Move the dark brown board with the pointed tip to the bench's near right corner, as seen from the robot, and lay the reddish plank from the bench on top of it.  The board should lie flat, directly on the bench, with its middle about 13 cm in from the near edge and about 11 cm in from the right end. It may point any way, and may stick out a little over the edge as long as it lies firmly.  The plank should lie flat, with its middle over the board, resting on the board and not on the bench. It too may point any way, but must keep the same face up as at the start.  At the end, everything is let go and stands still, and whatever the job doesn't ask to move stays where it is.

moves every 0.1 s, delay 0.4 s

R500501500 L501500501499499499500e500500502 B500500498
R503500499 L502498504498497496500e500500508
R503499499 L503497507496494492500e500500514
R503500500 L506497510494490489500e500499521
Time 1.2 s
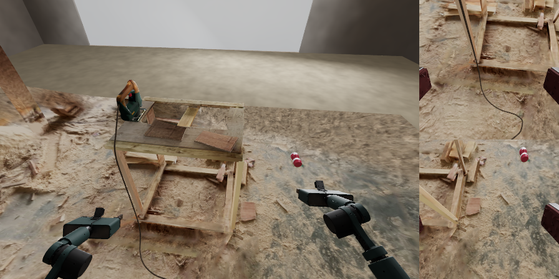C539 R604674378501567574600502497086e609638252 L399688356499568574600502499086e395641230 E500539

R503500500 L509494511492488486500e500498527
R503499499 L512491511490486484500e501496532
R502500499 L515487511488484483500e501494536
L518483509487483483500e501492539
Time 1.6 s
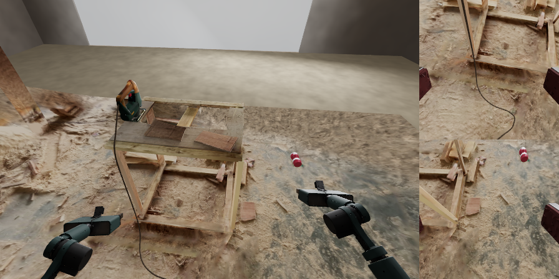C539 R604674378501567574600502497086e609638252 L400688358500573569599491510086e395641235 E500539

L520479506485483483500e501489541
L521474504484483484500e501486544
L521468501483483486500e501483544
L520465496482484488500e501480543
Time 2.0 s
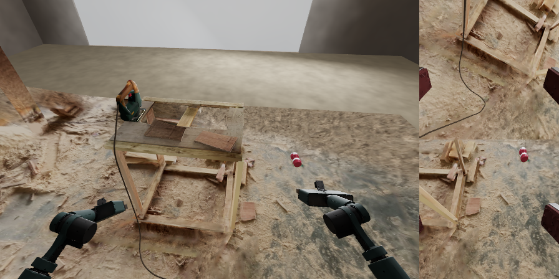C539 R604674378501567574600502497086e609638252 L406684361506584555588470537086e395639250 E500539

L519460492482484490500e501478542
L515457489482485493500e501476540
L510456487483487497500e501474538
L506456486484488499500e501474534
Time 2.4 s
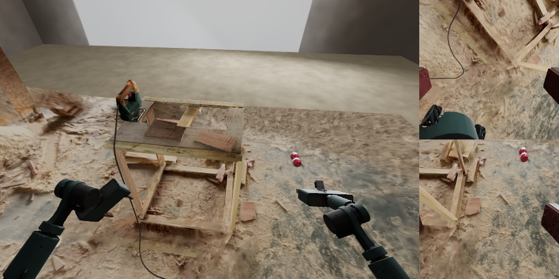C539 R604674378501567574600502497086e609638252 L415675360514592536569465564086e395633265 E500539

L502459484486489501500e501475529
L499460486488491503500e501476526
L497466488490493504500e501479521
L496472491493494504500e500483516
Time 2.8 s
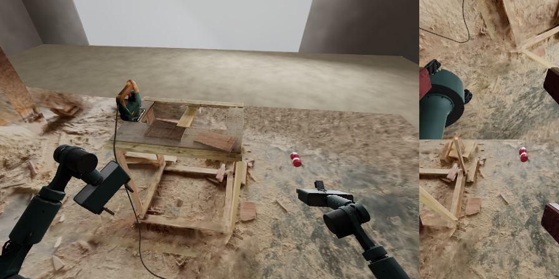C539 R604674378501567574600502497086e609638252 L421658353518598512548480585086e396624281 E500539

L496479493495496503500e500487511
L497487497498498502500e500492507
L498495500e500497503
hold
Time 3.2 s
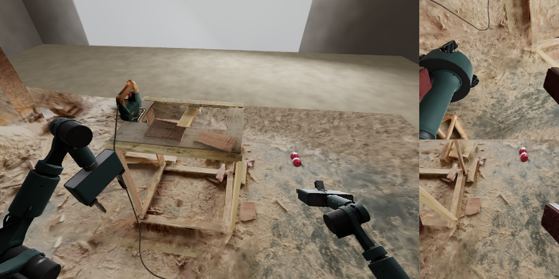C539 R604674378501567574600502497086e609638252 L421641345514599495536500593086e396614291 E500539

L499499502
L499499502
L499500502
hold
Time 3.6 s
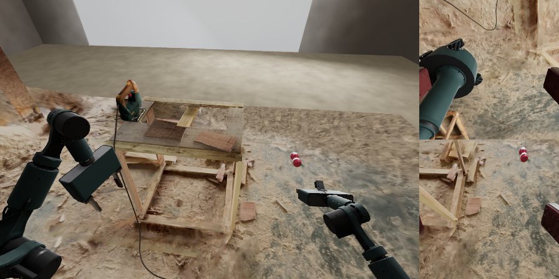C539 R604674378501567574600502497086e609638252 L421638344512599492535503594086e396612294 E500539

hold
R489499500503500504500
R478499499507501509500
R463498493510500515500e499504477
R451497489511499520500e500504473
R445497483509497522500
R444497478507496523500
R445497473505495523500
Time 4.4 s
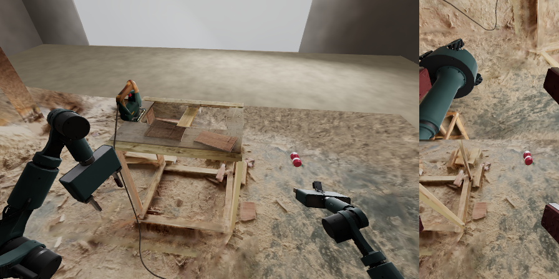C539 R598674378496562578599512496086e607639248 L421638344512599493535503594086e396612294 E500539

R446496469503494524500
R450495465500494524500e512498475
R451494463499494523500
R455494461498493522500
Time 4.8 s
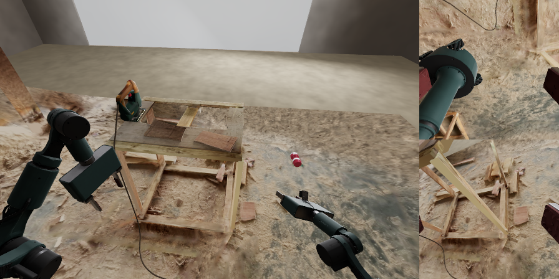C539 R575672370474547584590544504086e605640236 L421638344512599493535503594086e396612294 E500539

R455492458497492523500
R459491457495493522500
R461490455494493522500
R464488453493492522500
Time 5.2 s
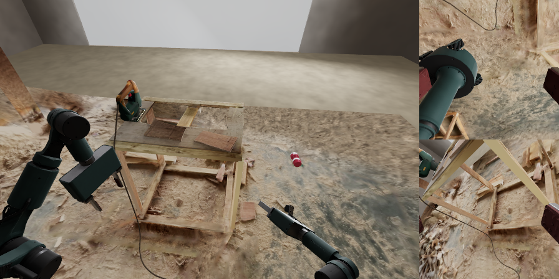C539 R552669354451533581567573511086e609639226 L421638344512599493535503594086e396612294 E500539

R466487451493491521500
R471486455493492520500
R474486457492492519500
R482489467494494513500
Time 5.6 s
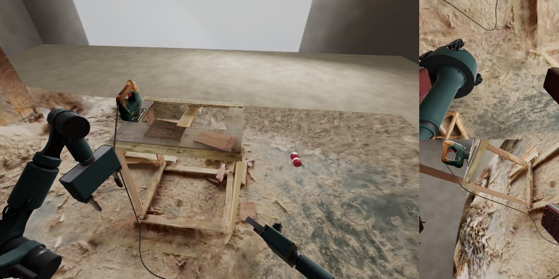C539 R533664332432517571533594509086e622636222 L421638344512599493535503594086e396612294 E500539

R488493476496496509500
R493495485497497506500
R496496491498498503500
R498498496
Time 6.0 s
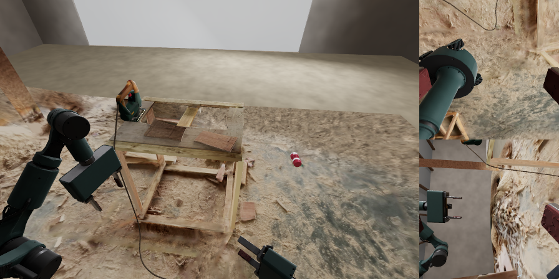C539 R522659315422506562508600501086e631632224 L421638344512599493535503594086e396612294 E500539

hold
hold
hold
B505499499
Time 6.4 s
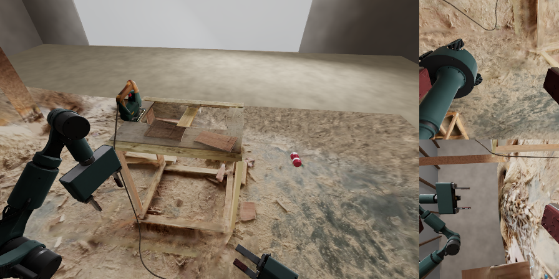C539 R520657310419502559500600498086e634631225 L421638344512599493535503594086e396612294 E500539

B510498499
B514497498
B517497498
B518496497
B518496497
B518496497
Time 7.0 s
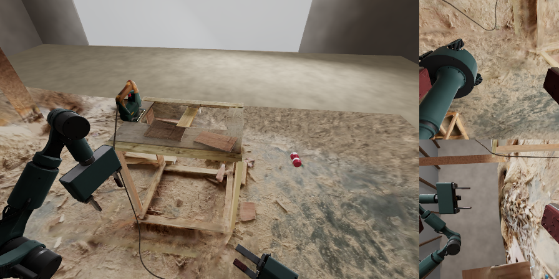C539 R520656310419501559500600497086e634631225 L421638344512599493535503594086e396612294 E500539

B518496497
B518496497
B518496497
B518496497
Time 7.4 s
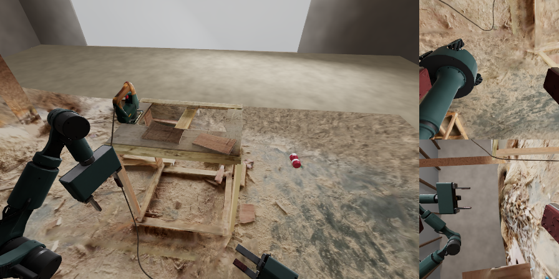C539 R520656310419501559500600497086e634631225 L421638344512599493535503594086e396612294 E500539

B518496497
B518496497
B518496497
B518496497
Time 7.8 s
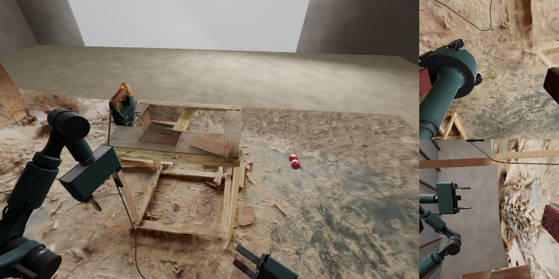C539 R520656310419501559500600497086e634631225 L421638344512599493535503594086e396612294 E500539

B518496498
B518496498
B518496497
B518496497
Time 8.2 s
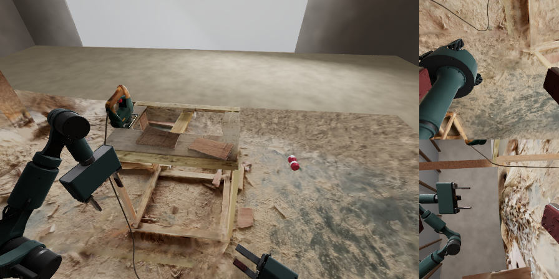C539 R520656310419501559500600497086e634631225 L421638344512599493535503594086e396612294 E500539

B518496497
B518496497
B518496497
B518496497
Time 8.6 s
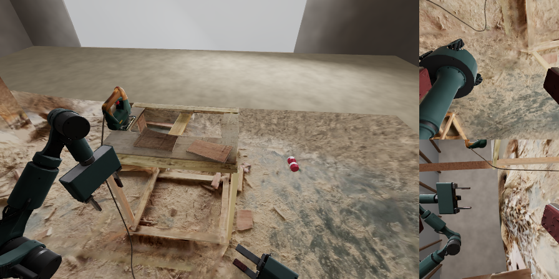C539 R520656310419501559500600497086e634631225 L421638344512599493535503594086e396612294 E500539

B518496497
B518496497
B518496497
B518496497
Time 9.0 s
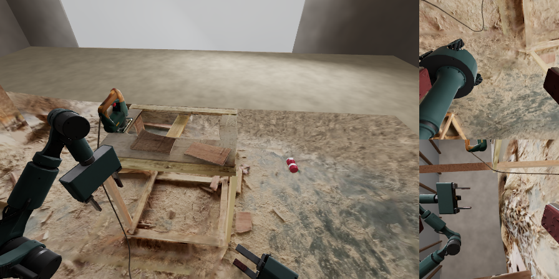C539 R520656310419501559500600497086e634631225 L421638344512599493535503594086e396612294 E500539

B518496497
B518495498
B518495498
B518496497
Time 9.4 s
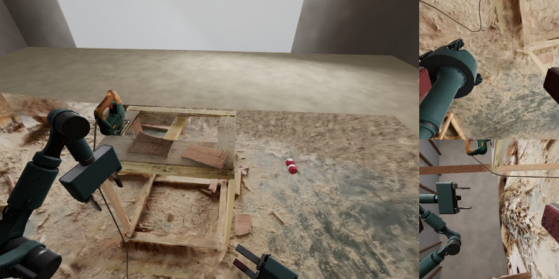C539 R520656310419501559500600497086e634631225 L421638344512599493535503594086e396612294 E500539

B518496497
B518496497
B518496497
B518496497
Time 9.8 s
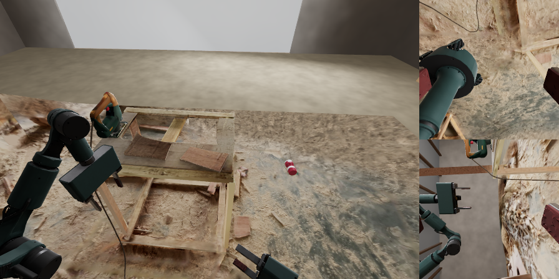C539 R520656310419501559500600497086e634631225 L421638344512599493535503594086e396612294 E500539

B518496497
B518496497
B518496497
B518496498
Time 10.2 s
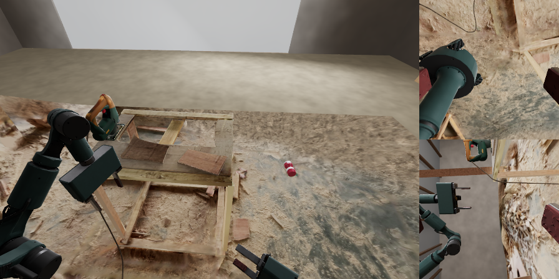C539 R520656310419501559500600497086e634631225 L421638344512599493535503594086e396612294 E500539

B518496497
B518496497
B518496497
B518496497
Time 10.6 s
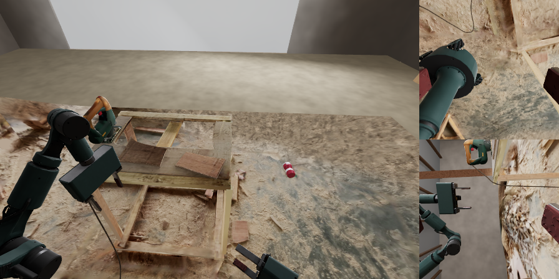C539 R520656310419501559500600497086e634631225 L421638344512599493535503594086e396612294 E500539

B518496497
B518496497
B518496497
B518496497
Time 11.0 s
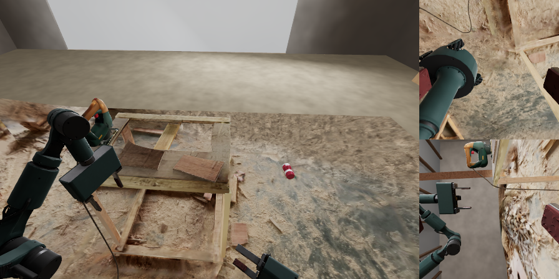C539 R520656310419501559500600497086e634631225 L421638344512599493535503594086e396612294 E500539

B518496498
B518496498
B518496497
B518496497
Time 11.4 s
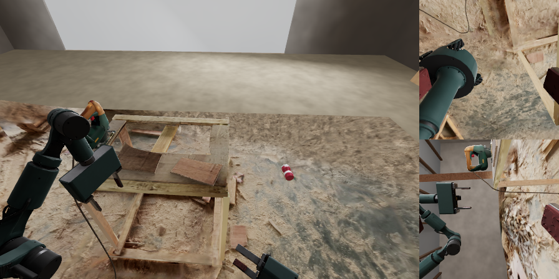C539 R520656310419501559500600497086e634631225 L421638344512599493535503594086e396612294 E500539

B518496497
B518496497
B518496497
B518496497
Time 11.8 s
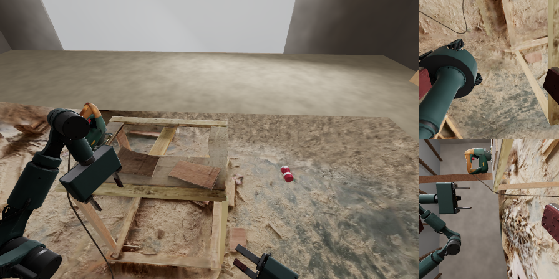C539 R520656310419501559500600497086e634631225 L421638344512599493535503594086e396612294 E500539

B518495497
B518495497
B518496497
B518496497
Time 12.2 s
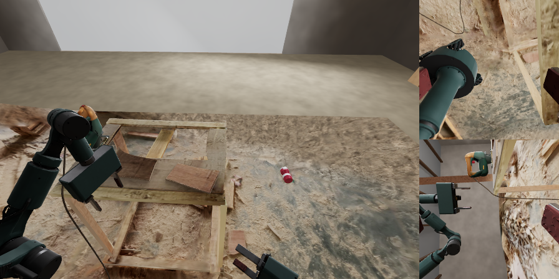C539 R520656310419501559500600497086e634631225 L421638344512599493535503594086e396612294 E500539

B518496497
B518496498
B518496498
B518496497
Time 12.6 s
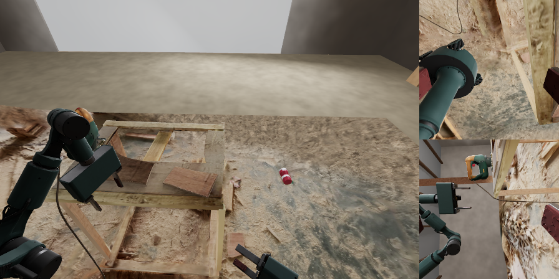C539 R520656310419501559500600497086e634631225 L421638344512599493535503594086e396612294 E500539

B518496497
B518496497
B518496497
B518496497
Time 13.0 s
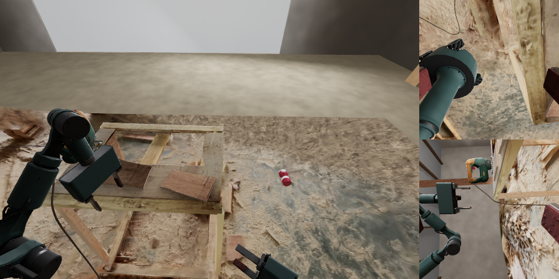C539 R520656310419501559500600497086e634631225 L421638344512599493535503594086e396612294 E500539

B518496497
B518496497
B518496497
B518496497
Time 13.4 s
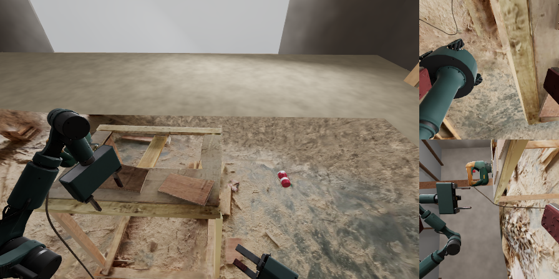C539 R520656310419501559500600497086e634631225 L421638344512599493535503594086e396612294 E500539

B518496497
B518496498
B518496498
B518496497
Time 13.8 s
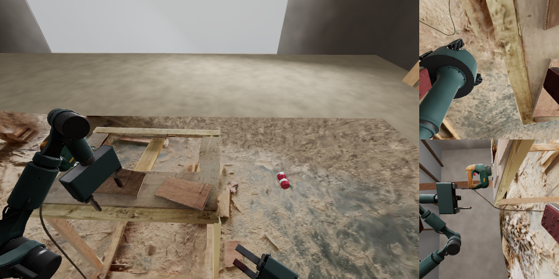C539 R520656310419501559500600497086e634631225 L421638344512599493535503594086e396612294 E500539

B518496497
B518496497
B518496497
B518496497
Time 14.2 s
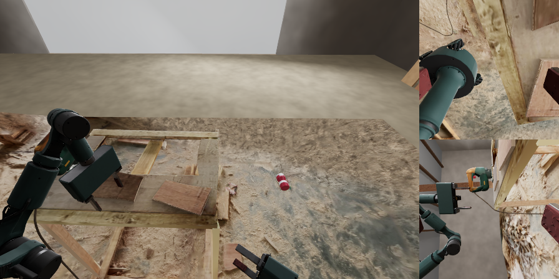C539 R520656310419501559500600497086e634631225 L421638344512599493535503594086e396612294 E500539

B518496497
B518496497
B518496497
B518496497
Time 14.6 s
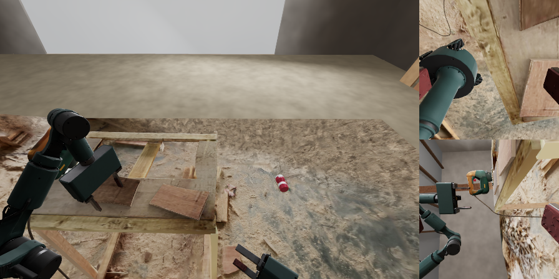C539 R520656310419501559500600497086e634631225 L421638344512599493535503594086e396612294 E500539

B518496497
B518496497
B518496498
B518496498
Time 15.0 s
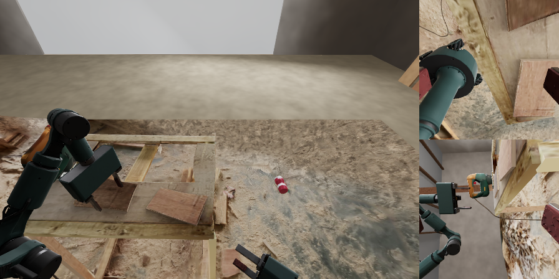C539 R520656310419501559500600497086e634631225 L421638344512599493535503594086e396612294 E500539

B518496497
B518496497
B518496497
B518496497
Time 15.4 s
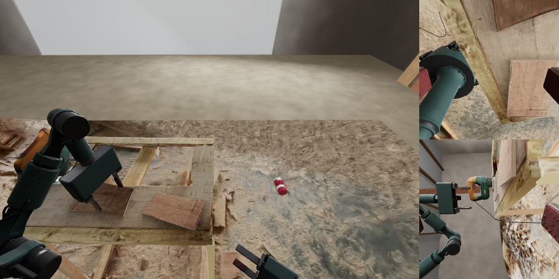C539 R520656310419501559500600497086e634631225 L421638344512599493535503594086e396612294 E500539

B518496497
B518496497
B518496497
B518496497
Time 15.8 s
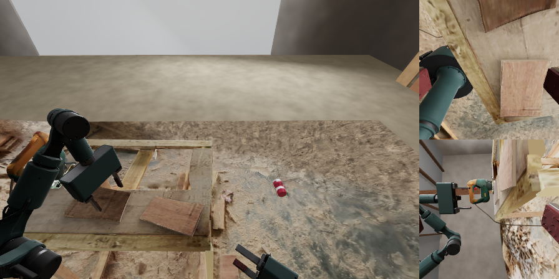C539 R520656310419501559500600497086e634631225 L421638344512599493535503594086e396612294 E500539

B513496498
B508497499
hold
hold
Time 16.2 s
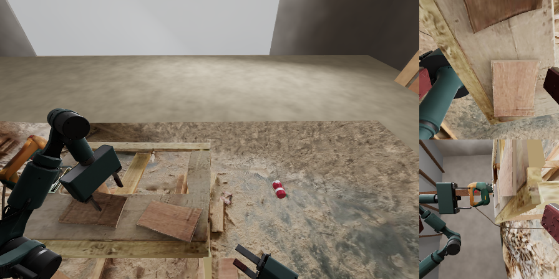C539 R520656310419501559500600497086e634631225 L421638344512599493535503594086e396612293 E500539

hold
hold
R497511507500500500489 L505511503500500501500
R493522514500499501489 L510522505501499503500
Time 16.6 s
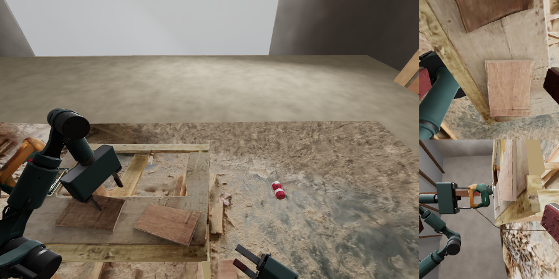C539 R520656310419501559500600497086e633631226 L421638344512599493535503594086e396612294 E500539

R489528519501499501480 L516535507502499505490
R488531522501499500483 L520545510502500506490
R490525518500500500486 L519545510501500505490
R493520514501500499490 L518542509501500505492
R496509507500500500495 L514530506501500504494
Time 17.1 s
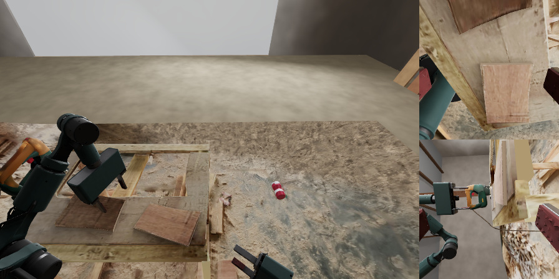C539 R518665314419501559499600497067e631632233 L425647347508600495534502594081e398614292 E500539

R499501501 L510520505
L505510502
L501502500
hold
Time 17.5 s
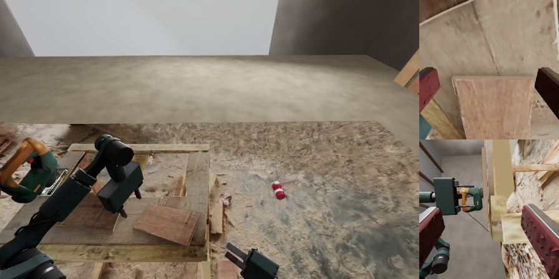C539 R515674320419501558500600497055e625634241 L431663350501600496534504594072e402616291 E500539

hold
hold
L501508499501500501500
L503516498
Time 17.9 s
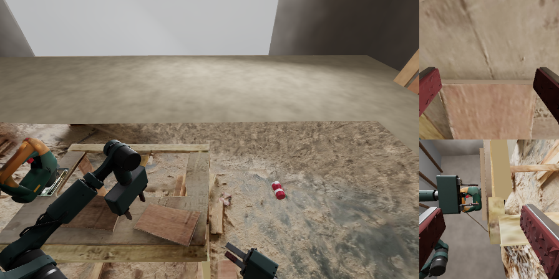C539 R514674320419502558500600497054e625634242 L433667351500600496533504594070e404617290 E500539

L503517498
L501514499
L500508499
hold
L505500498
L510500496
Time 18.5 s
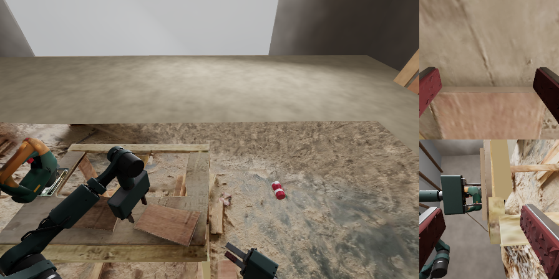C539 R514674320419501558500600497054e625634242 L434672351499600497533503594070e404618289 E500539

L514500492500497500500
L516500489500494500500
L518500487500494500500
L519500487500494500500
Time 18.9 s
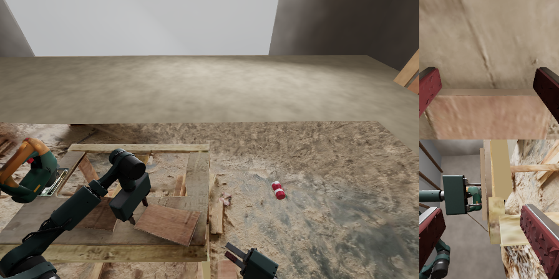C539 R514674320419501558500600497054e625634242 L435673350499600497533503594070e405619288 E500539

L519501487500493500500
L520501487500493500500
L520500488500494500500
L520500489500494500500
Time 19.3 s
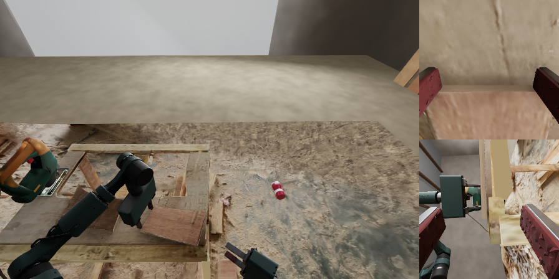C539 R514674320419501558500600497054e625634242 L442673346499600498525503597070e409621285 E500539

L519500490500494500500
L518500491500494500500
L510500495500497500500
L502500499
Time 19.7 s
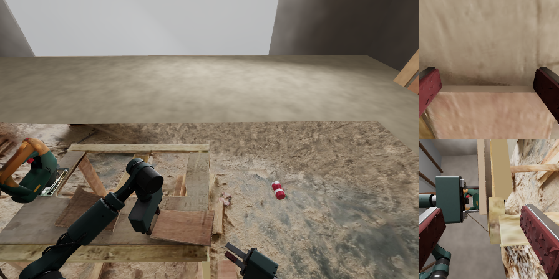C539 R514674320419501558500600497054e625634242 L451674341499600497515503599070e415623282 E500539

hold
hold
R493499508 L494490501
R486498516501500499500 L488479502
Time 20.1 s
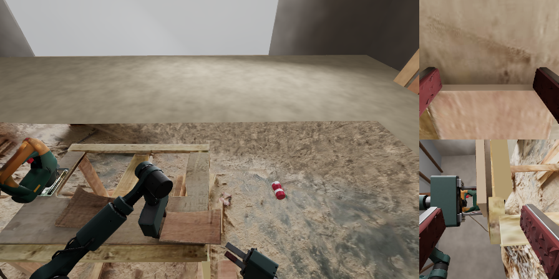C539 R514674320419501558500600497054e624635242 L457673338500600498508502600070e420623281 E500539

R482497516501500499495 L472480506
R482499514500500500495 L457486509500499500500
R483500512500500500495 L448488511
R485499511 L445488512500498500500
R491499506500499500460 L444492512
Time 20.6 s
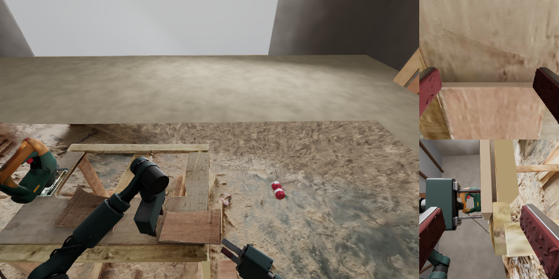C539 R509673324419501558500600497051e620635245 L451667339500600497509503600070e416623282 E500539

R498500502500499500460 L444496512500498501500
R500500501500500500468 L443500512500498501504
R500500500500500500487 L443502512
R500500500500500500492 L442503512500498500505
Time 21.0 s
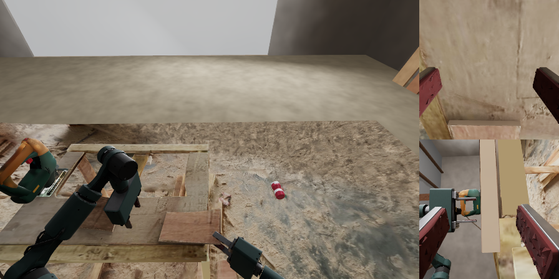C539 R503672329418501558499600498032e615636248 L428663343500600497507503600070e404622284 E500539

R500500500500500500492 L443503512
R500500500500500500492 L443503512500498501505
L443503511
L443503511
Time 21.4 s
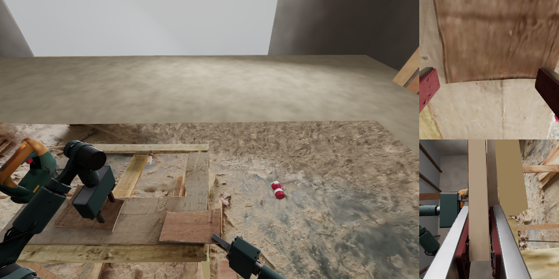C539 R504673329418502558500600497009e614636249 L406663347499600497505503600074e391621284 E500539

L444503512500498500500
L448502511500498500506
L455501509501499500506
L467501507
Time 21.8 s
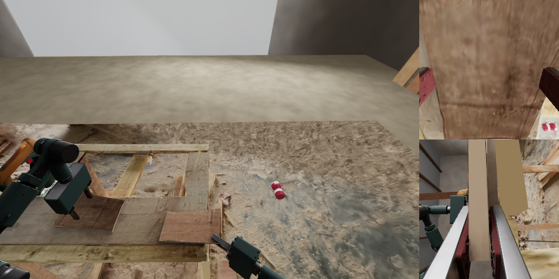C539 R504673329418502558500600497009e614636249 L382665352499600497503503600079e379616285 E500539

L479501505
L490500502
L498499501
hold
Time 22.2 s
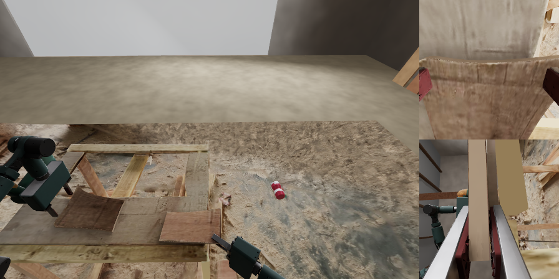C539 R504673329418502558500600497009e614636249 L361666356498600497501503600085e369609286 E500539

hold
hold
R500490500
R500480500
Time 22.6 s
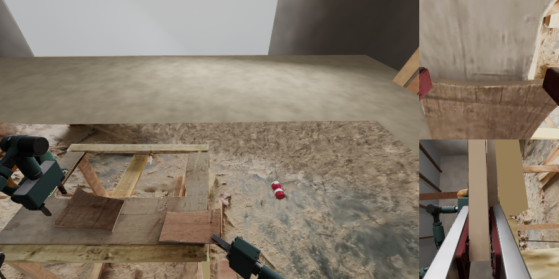C539 R504673329418502558500600497009e615636249 L357666356498600497501503600085e367607287 E500539

R502480505500495501492
R503482509500490501492
R505486511502489500492
R505491510501489499492
R503496506501494499492
R501499502
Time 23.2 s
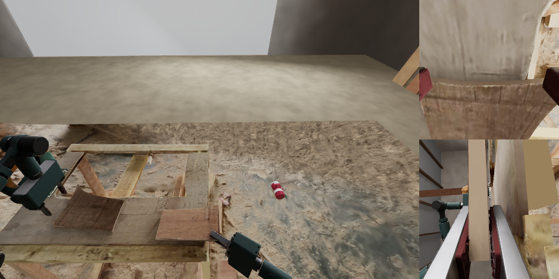C539 R504665331414502551499600496009e619633254 L357666356498600497501503600085e367607286 E500539

hold
hold
hold
hold
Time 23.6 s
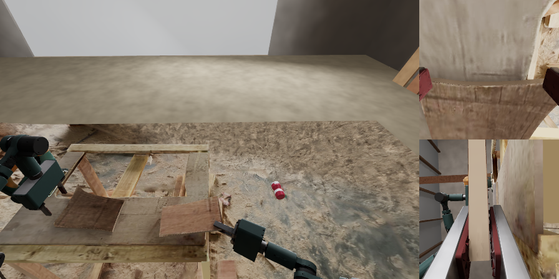C539 R505662334410500543499600498009e624628265 L357666356498600497501503600085e367607287 E500539

L501508501
L502516502499500499500
L502516502
L501514500
L501507500
hold
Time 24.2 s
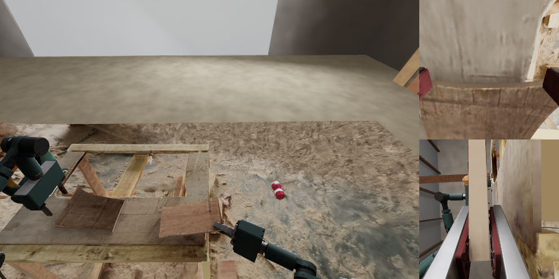C539 R505662334410501543500600498009e624628265 L357668357499600497501503600085e368607287 E500539

L505500500
L512500500
L519501502500503500500
L523501503500506500500
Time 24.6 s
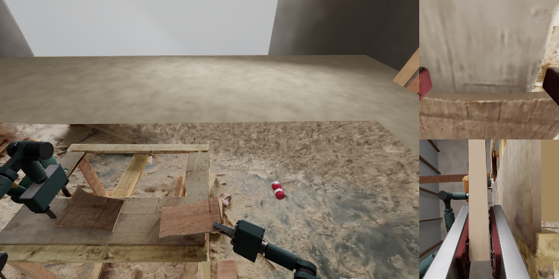C539 R505662334410501543500600498009e624628265 L357673357500600497501503600085e369608287 E500539

L527501503500506499500
L529501503500506500500
L529500502500505500500
L529500501500505500500
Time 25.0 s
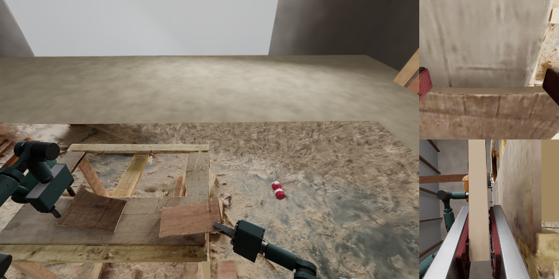C539 R505662334410501543500600498009e624628265 L364673358499600497505503600085e372609288 E500539

L529501500500505500500
L531501499500505499500
L529500498500504499500
L529500497500503500500
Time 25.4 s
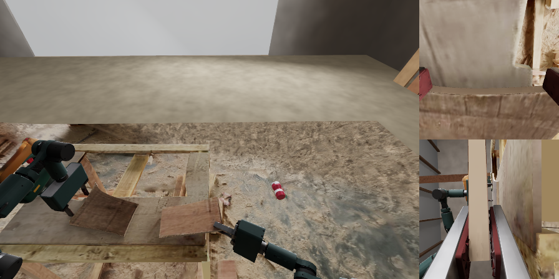C539 R505662334410501543500600498009e624628265 L377673360499600498514503599085e377611288 E500539

L529501495
L529501494500502500500
L528501493
L529500493
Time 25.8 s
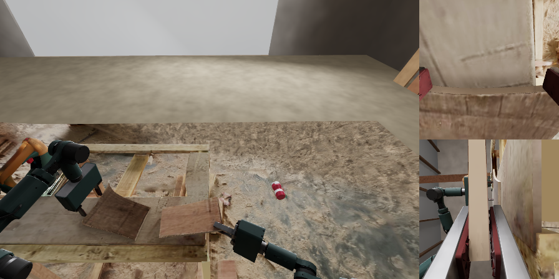C539 R505662334410501543500600498009e624628265 L389673359499600498520502598085e382614289 E500539

L528500492499499500500
L528501492499498500500
L528501491500497500500
L528500490500496500500
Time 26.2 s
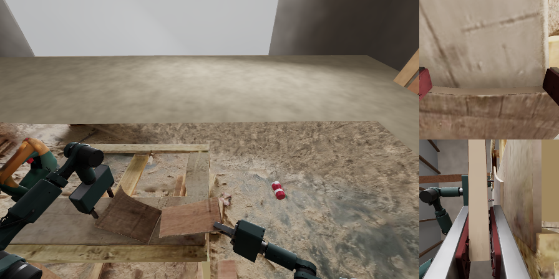C539 R505662334410501543500600498009e624628265 L400673357499600498521502598085e387616288 E500539

L529501490500496500500
L528501490500496500500
L527500490500495500500
L529500490500494500500
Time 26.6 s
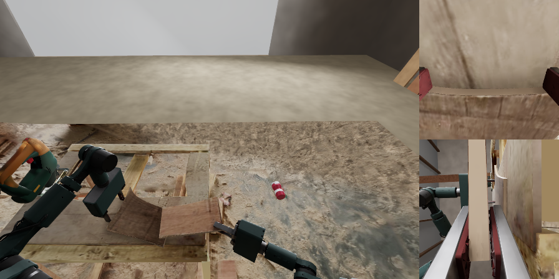C539 R505662334410501543500600498009e624628265 L412673354499600497517503598085e394619287 E500539

L528500491500494500500
L529500491500494500500
L528500492500494500500
L529501493500495500500
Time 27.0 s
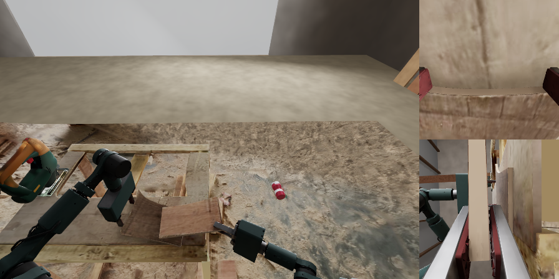C539 R505662334410501543500600498009e624628265 L426673350499600497509503600085e403621285 E500539

L526501494500495500500
L523500496500496500500
L512500498
L502499499
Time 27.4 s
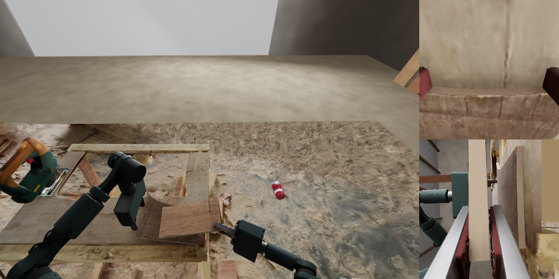C539 R505662334410501543500600498009e624628265 L437673347499600497501503600085e410622284 E500539

L500500500
hold
R500503500 L493491500
R500505500 L487482500
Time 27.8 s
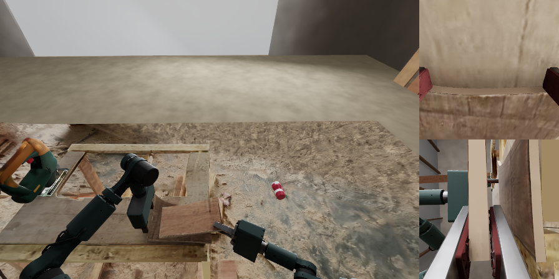C539 R505662334410501543500600498009e624628265 L445673345499600497496503600085e415622283 E500539

R500505500 L484471500500500495500
R500506500 L483462500500499491500
R500506500 L483461501501499491500
R500506500 L484463501501500491500
R500503500 L487471500500500494500
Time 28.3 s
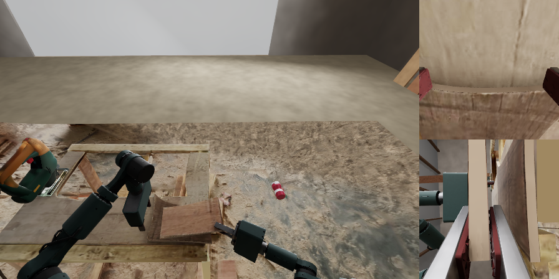C539 R506664335410501544501600498009e623628265 L441666345503600497497503600085e413621284 E500539

L491480500500500496500
L496490500
L499498501
L500500500
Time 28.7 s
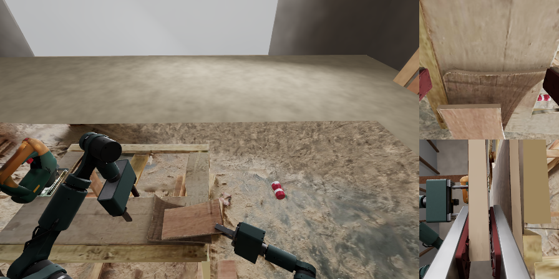C539 R506666334410501544500600498009e622628265 L434652345514599498496503600085e409620286 E500539

hold
hold
R499504500499504500492
R498508501499507500492
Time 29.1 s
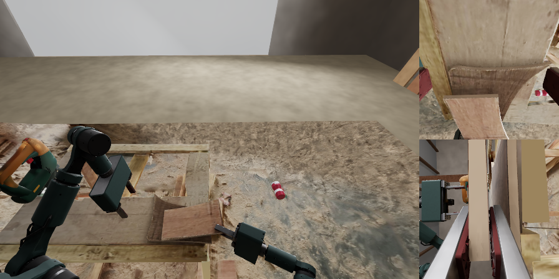C539 R506667334410501543501600498009e622629265 L433648345517599498496503600085e408619287 E500539

R498510500499504500492
R500511500
R500505500
hold
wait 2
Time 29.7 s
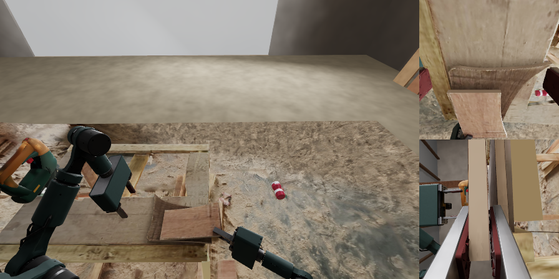C539 R505670333412502548500600497009e619631261 L433648345517599498496503600085e408619287 E500539

hold
R500500500500501500540
R500500500500501500540
R500500501500500500530
R501501500500500500512
hold
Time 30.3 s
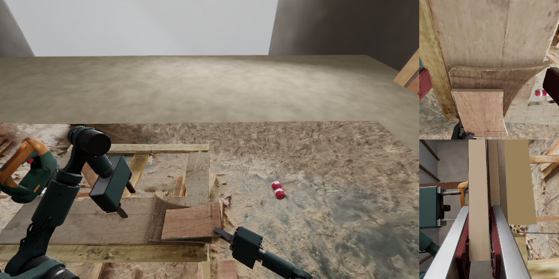C539 R505671334413502549500600497020e619631261 L433648345517599498496503600085e408619287 E500539

hold
hold
R511500494
R522500487
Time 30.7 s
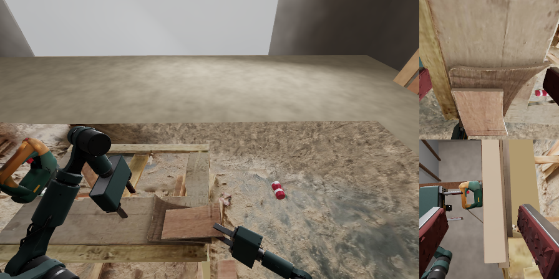C539 R505670334413501549500600497050e619631260 L433648345517599498496503600085e408619287 E500539

R528500484
R530499483
R532494481500501500510
R534488481500501500510
R528489484500500499508
R521492488500500499505
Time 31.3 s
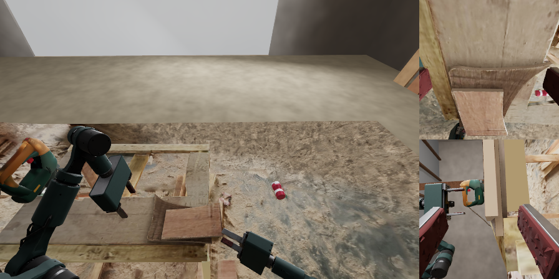C539 R513670328413501549499600497050e627630256 L433648345517599498496503600085e408619287 E500539

R511497494
R503500499
hold
hold
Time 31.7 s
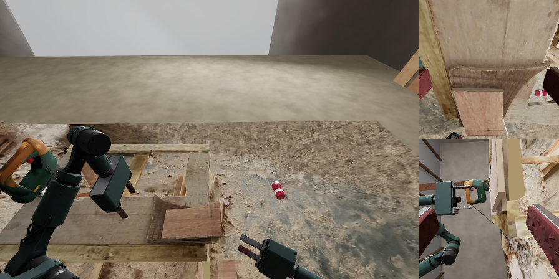C539 R526665322413501549499600497064e639626249 L433648345517599498496503600085e408619287 E500539

hold
hold
hold
hold
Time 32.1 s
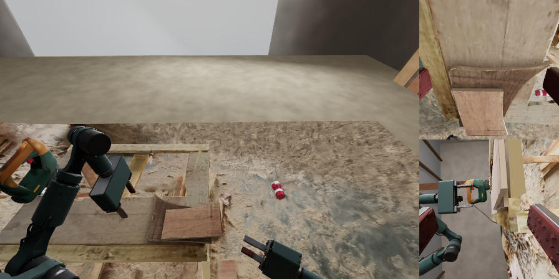C539 R527664320413501549499600497064e641625248 L433648345517599498496503600085e408619287 E500539

hold
hold
hold
hold
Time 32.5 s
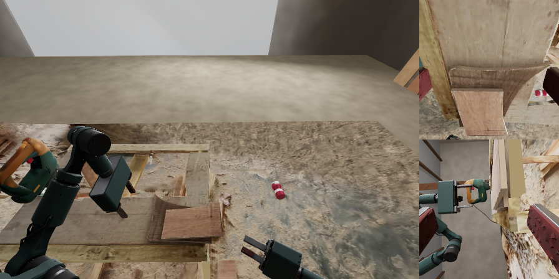C539 R527664320413501549499600497064e641625248 L433648345517599498496503600085e408619287 E500539

hold
hold
hold
hold
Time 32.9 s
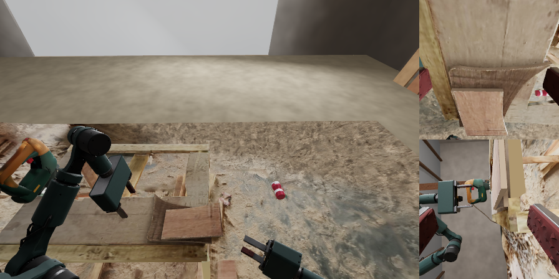C539 R527664320413501549499600497064e641625248 L433648345517599498496503600085e408619287 E500539

done
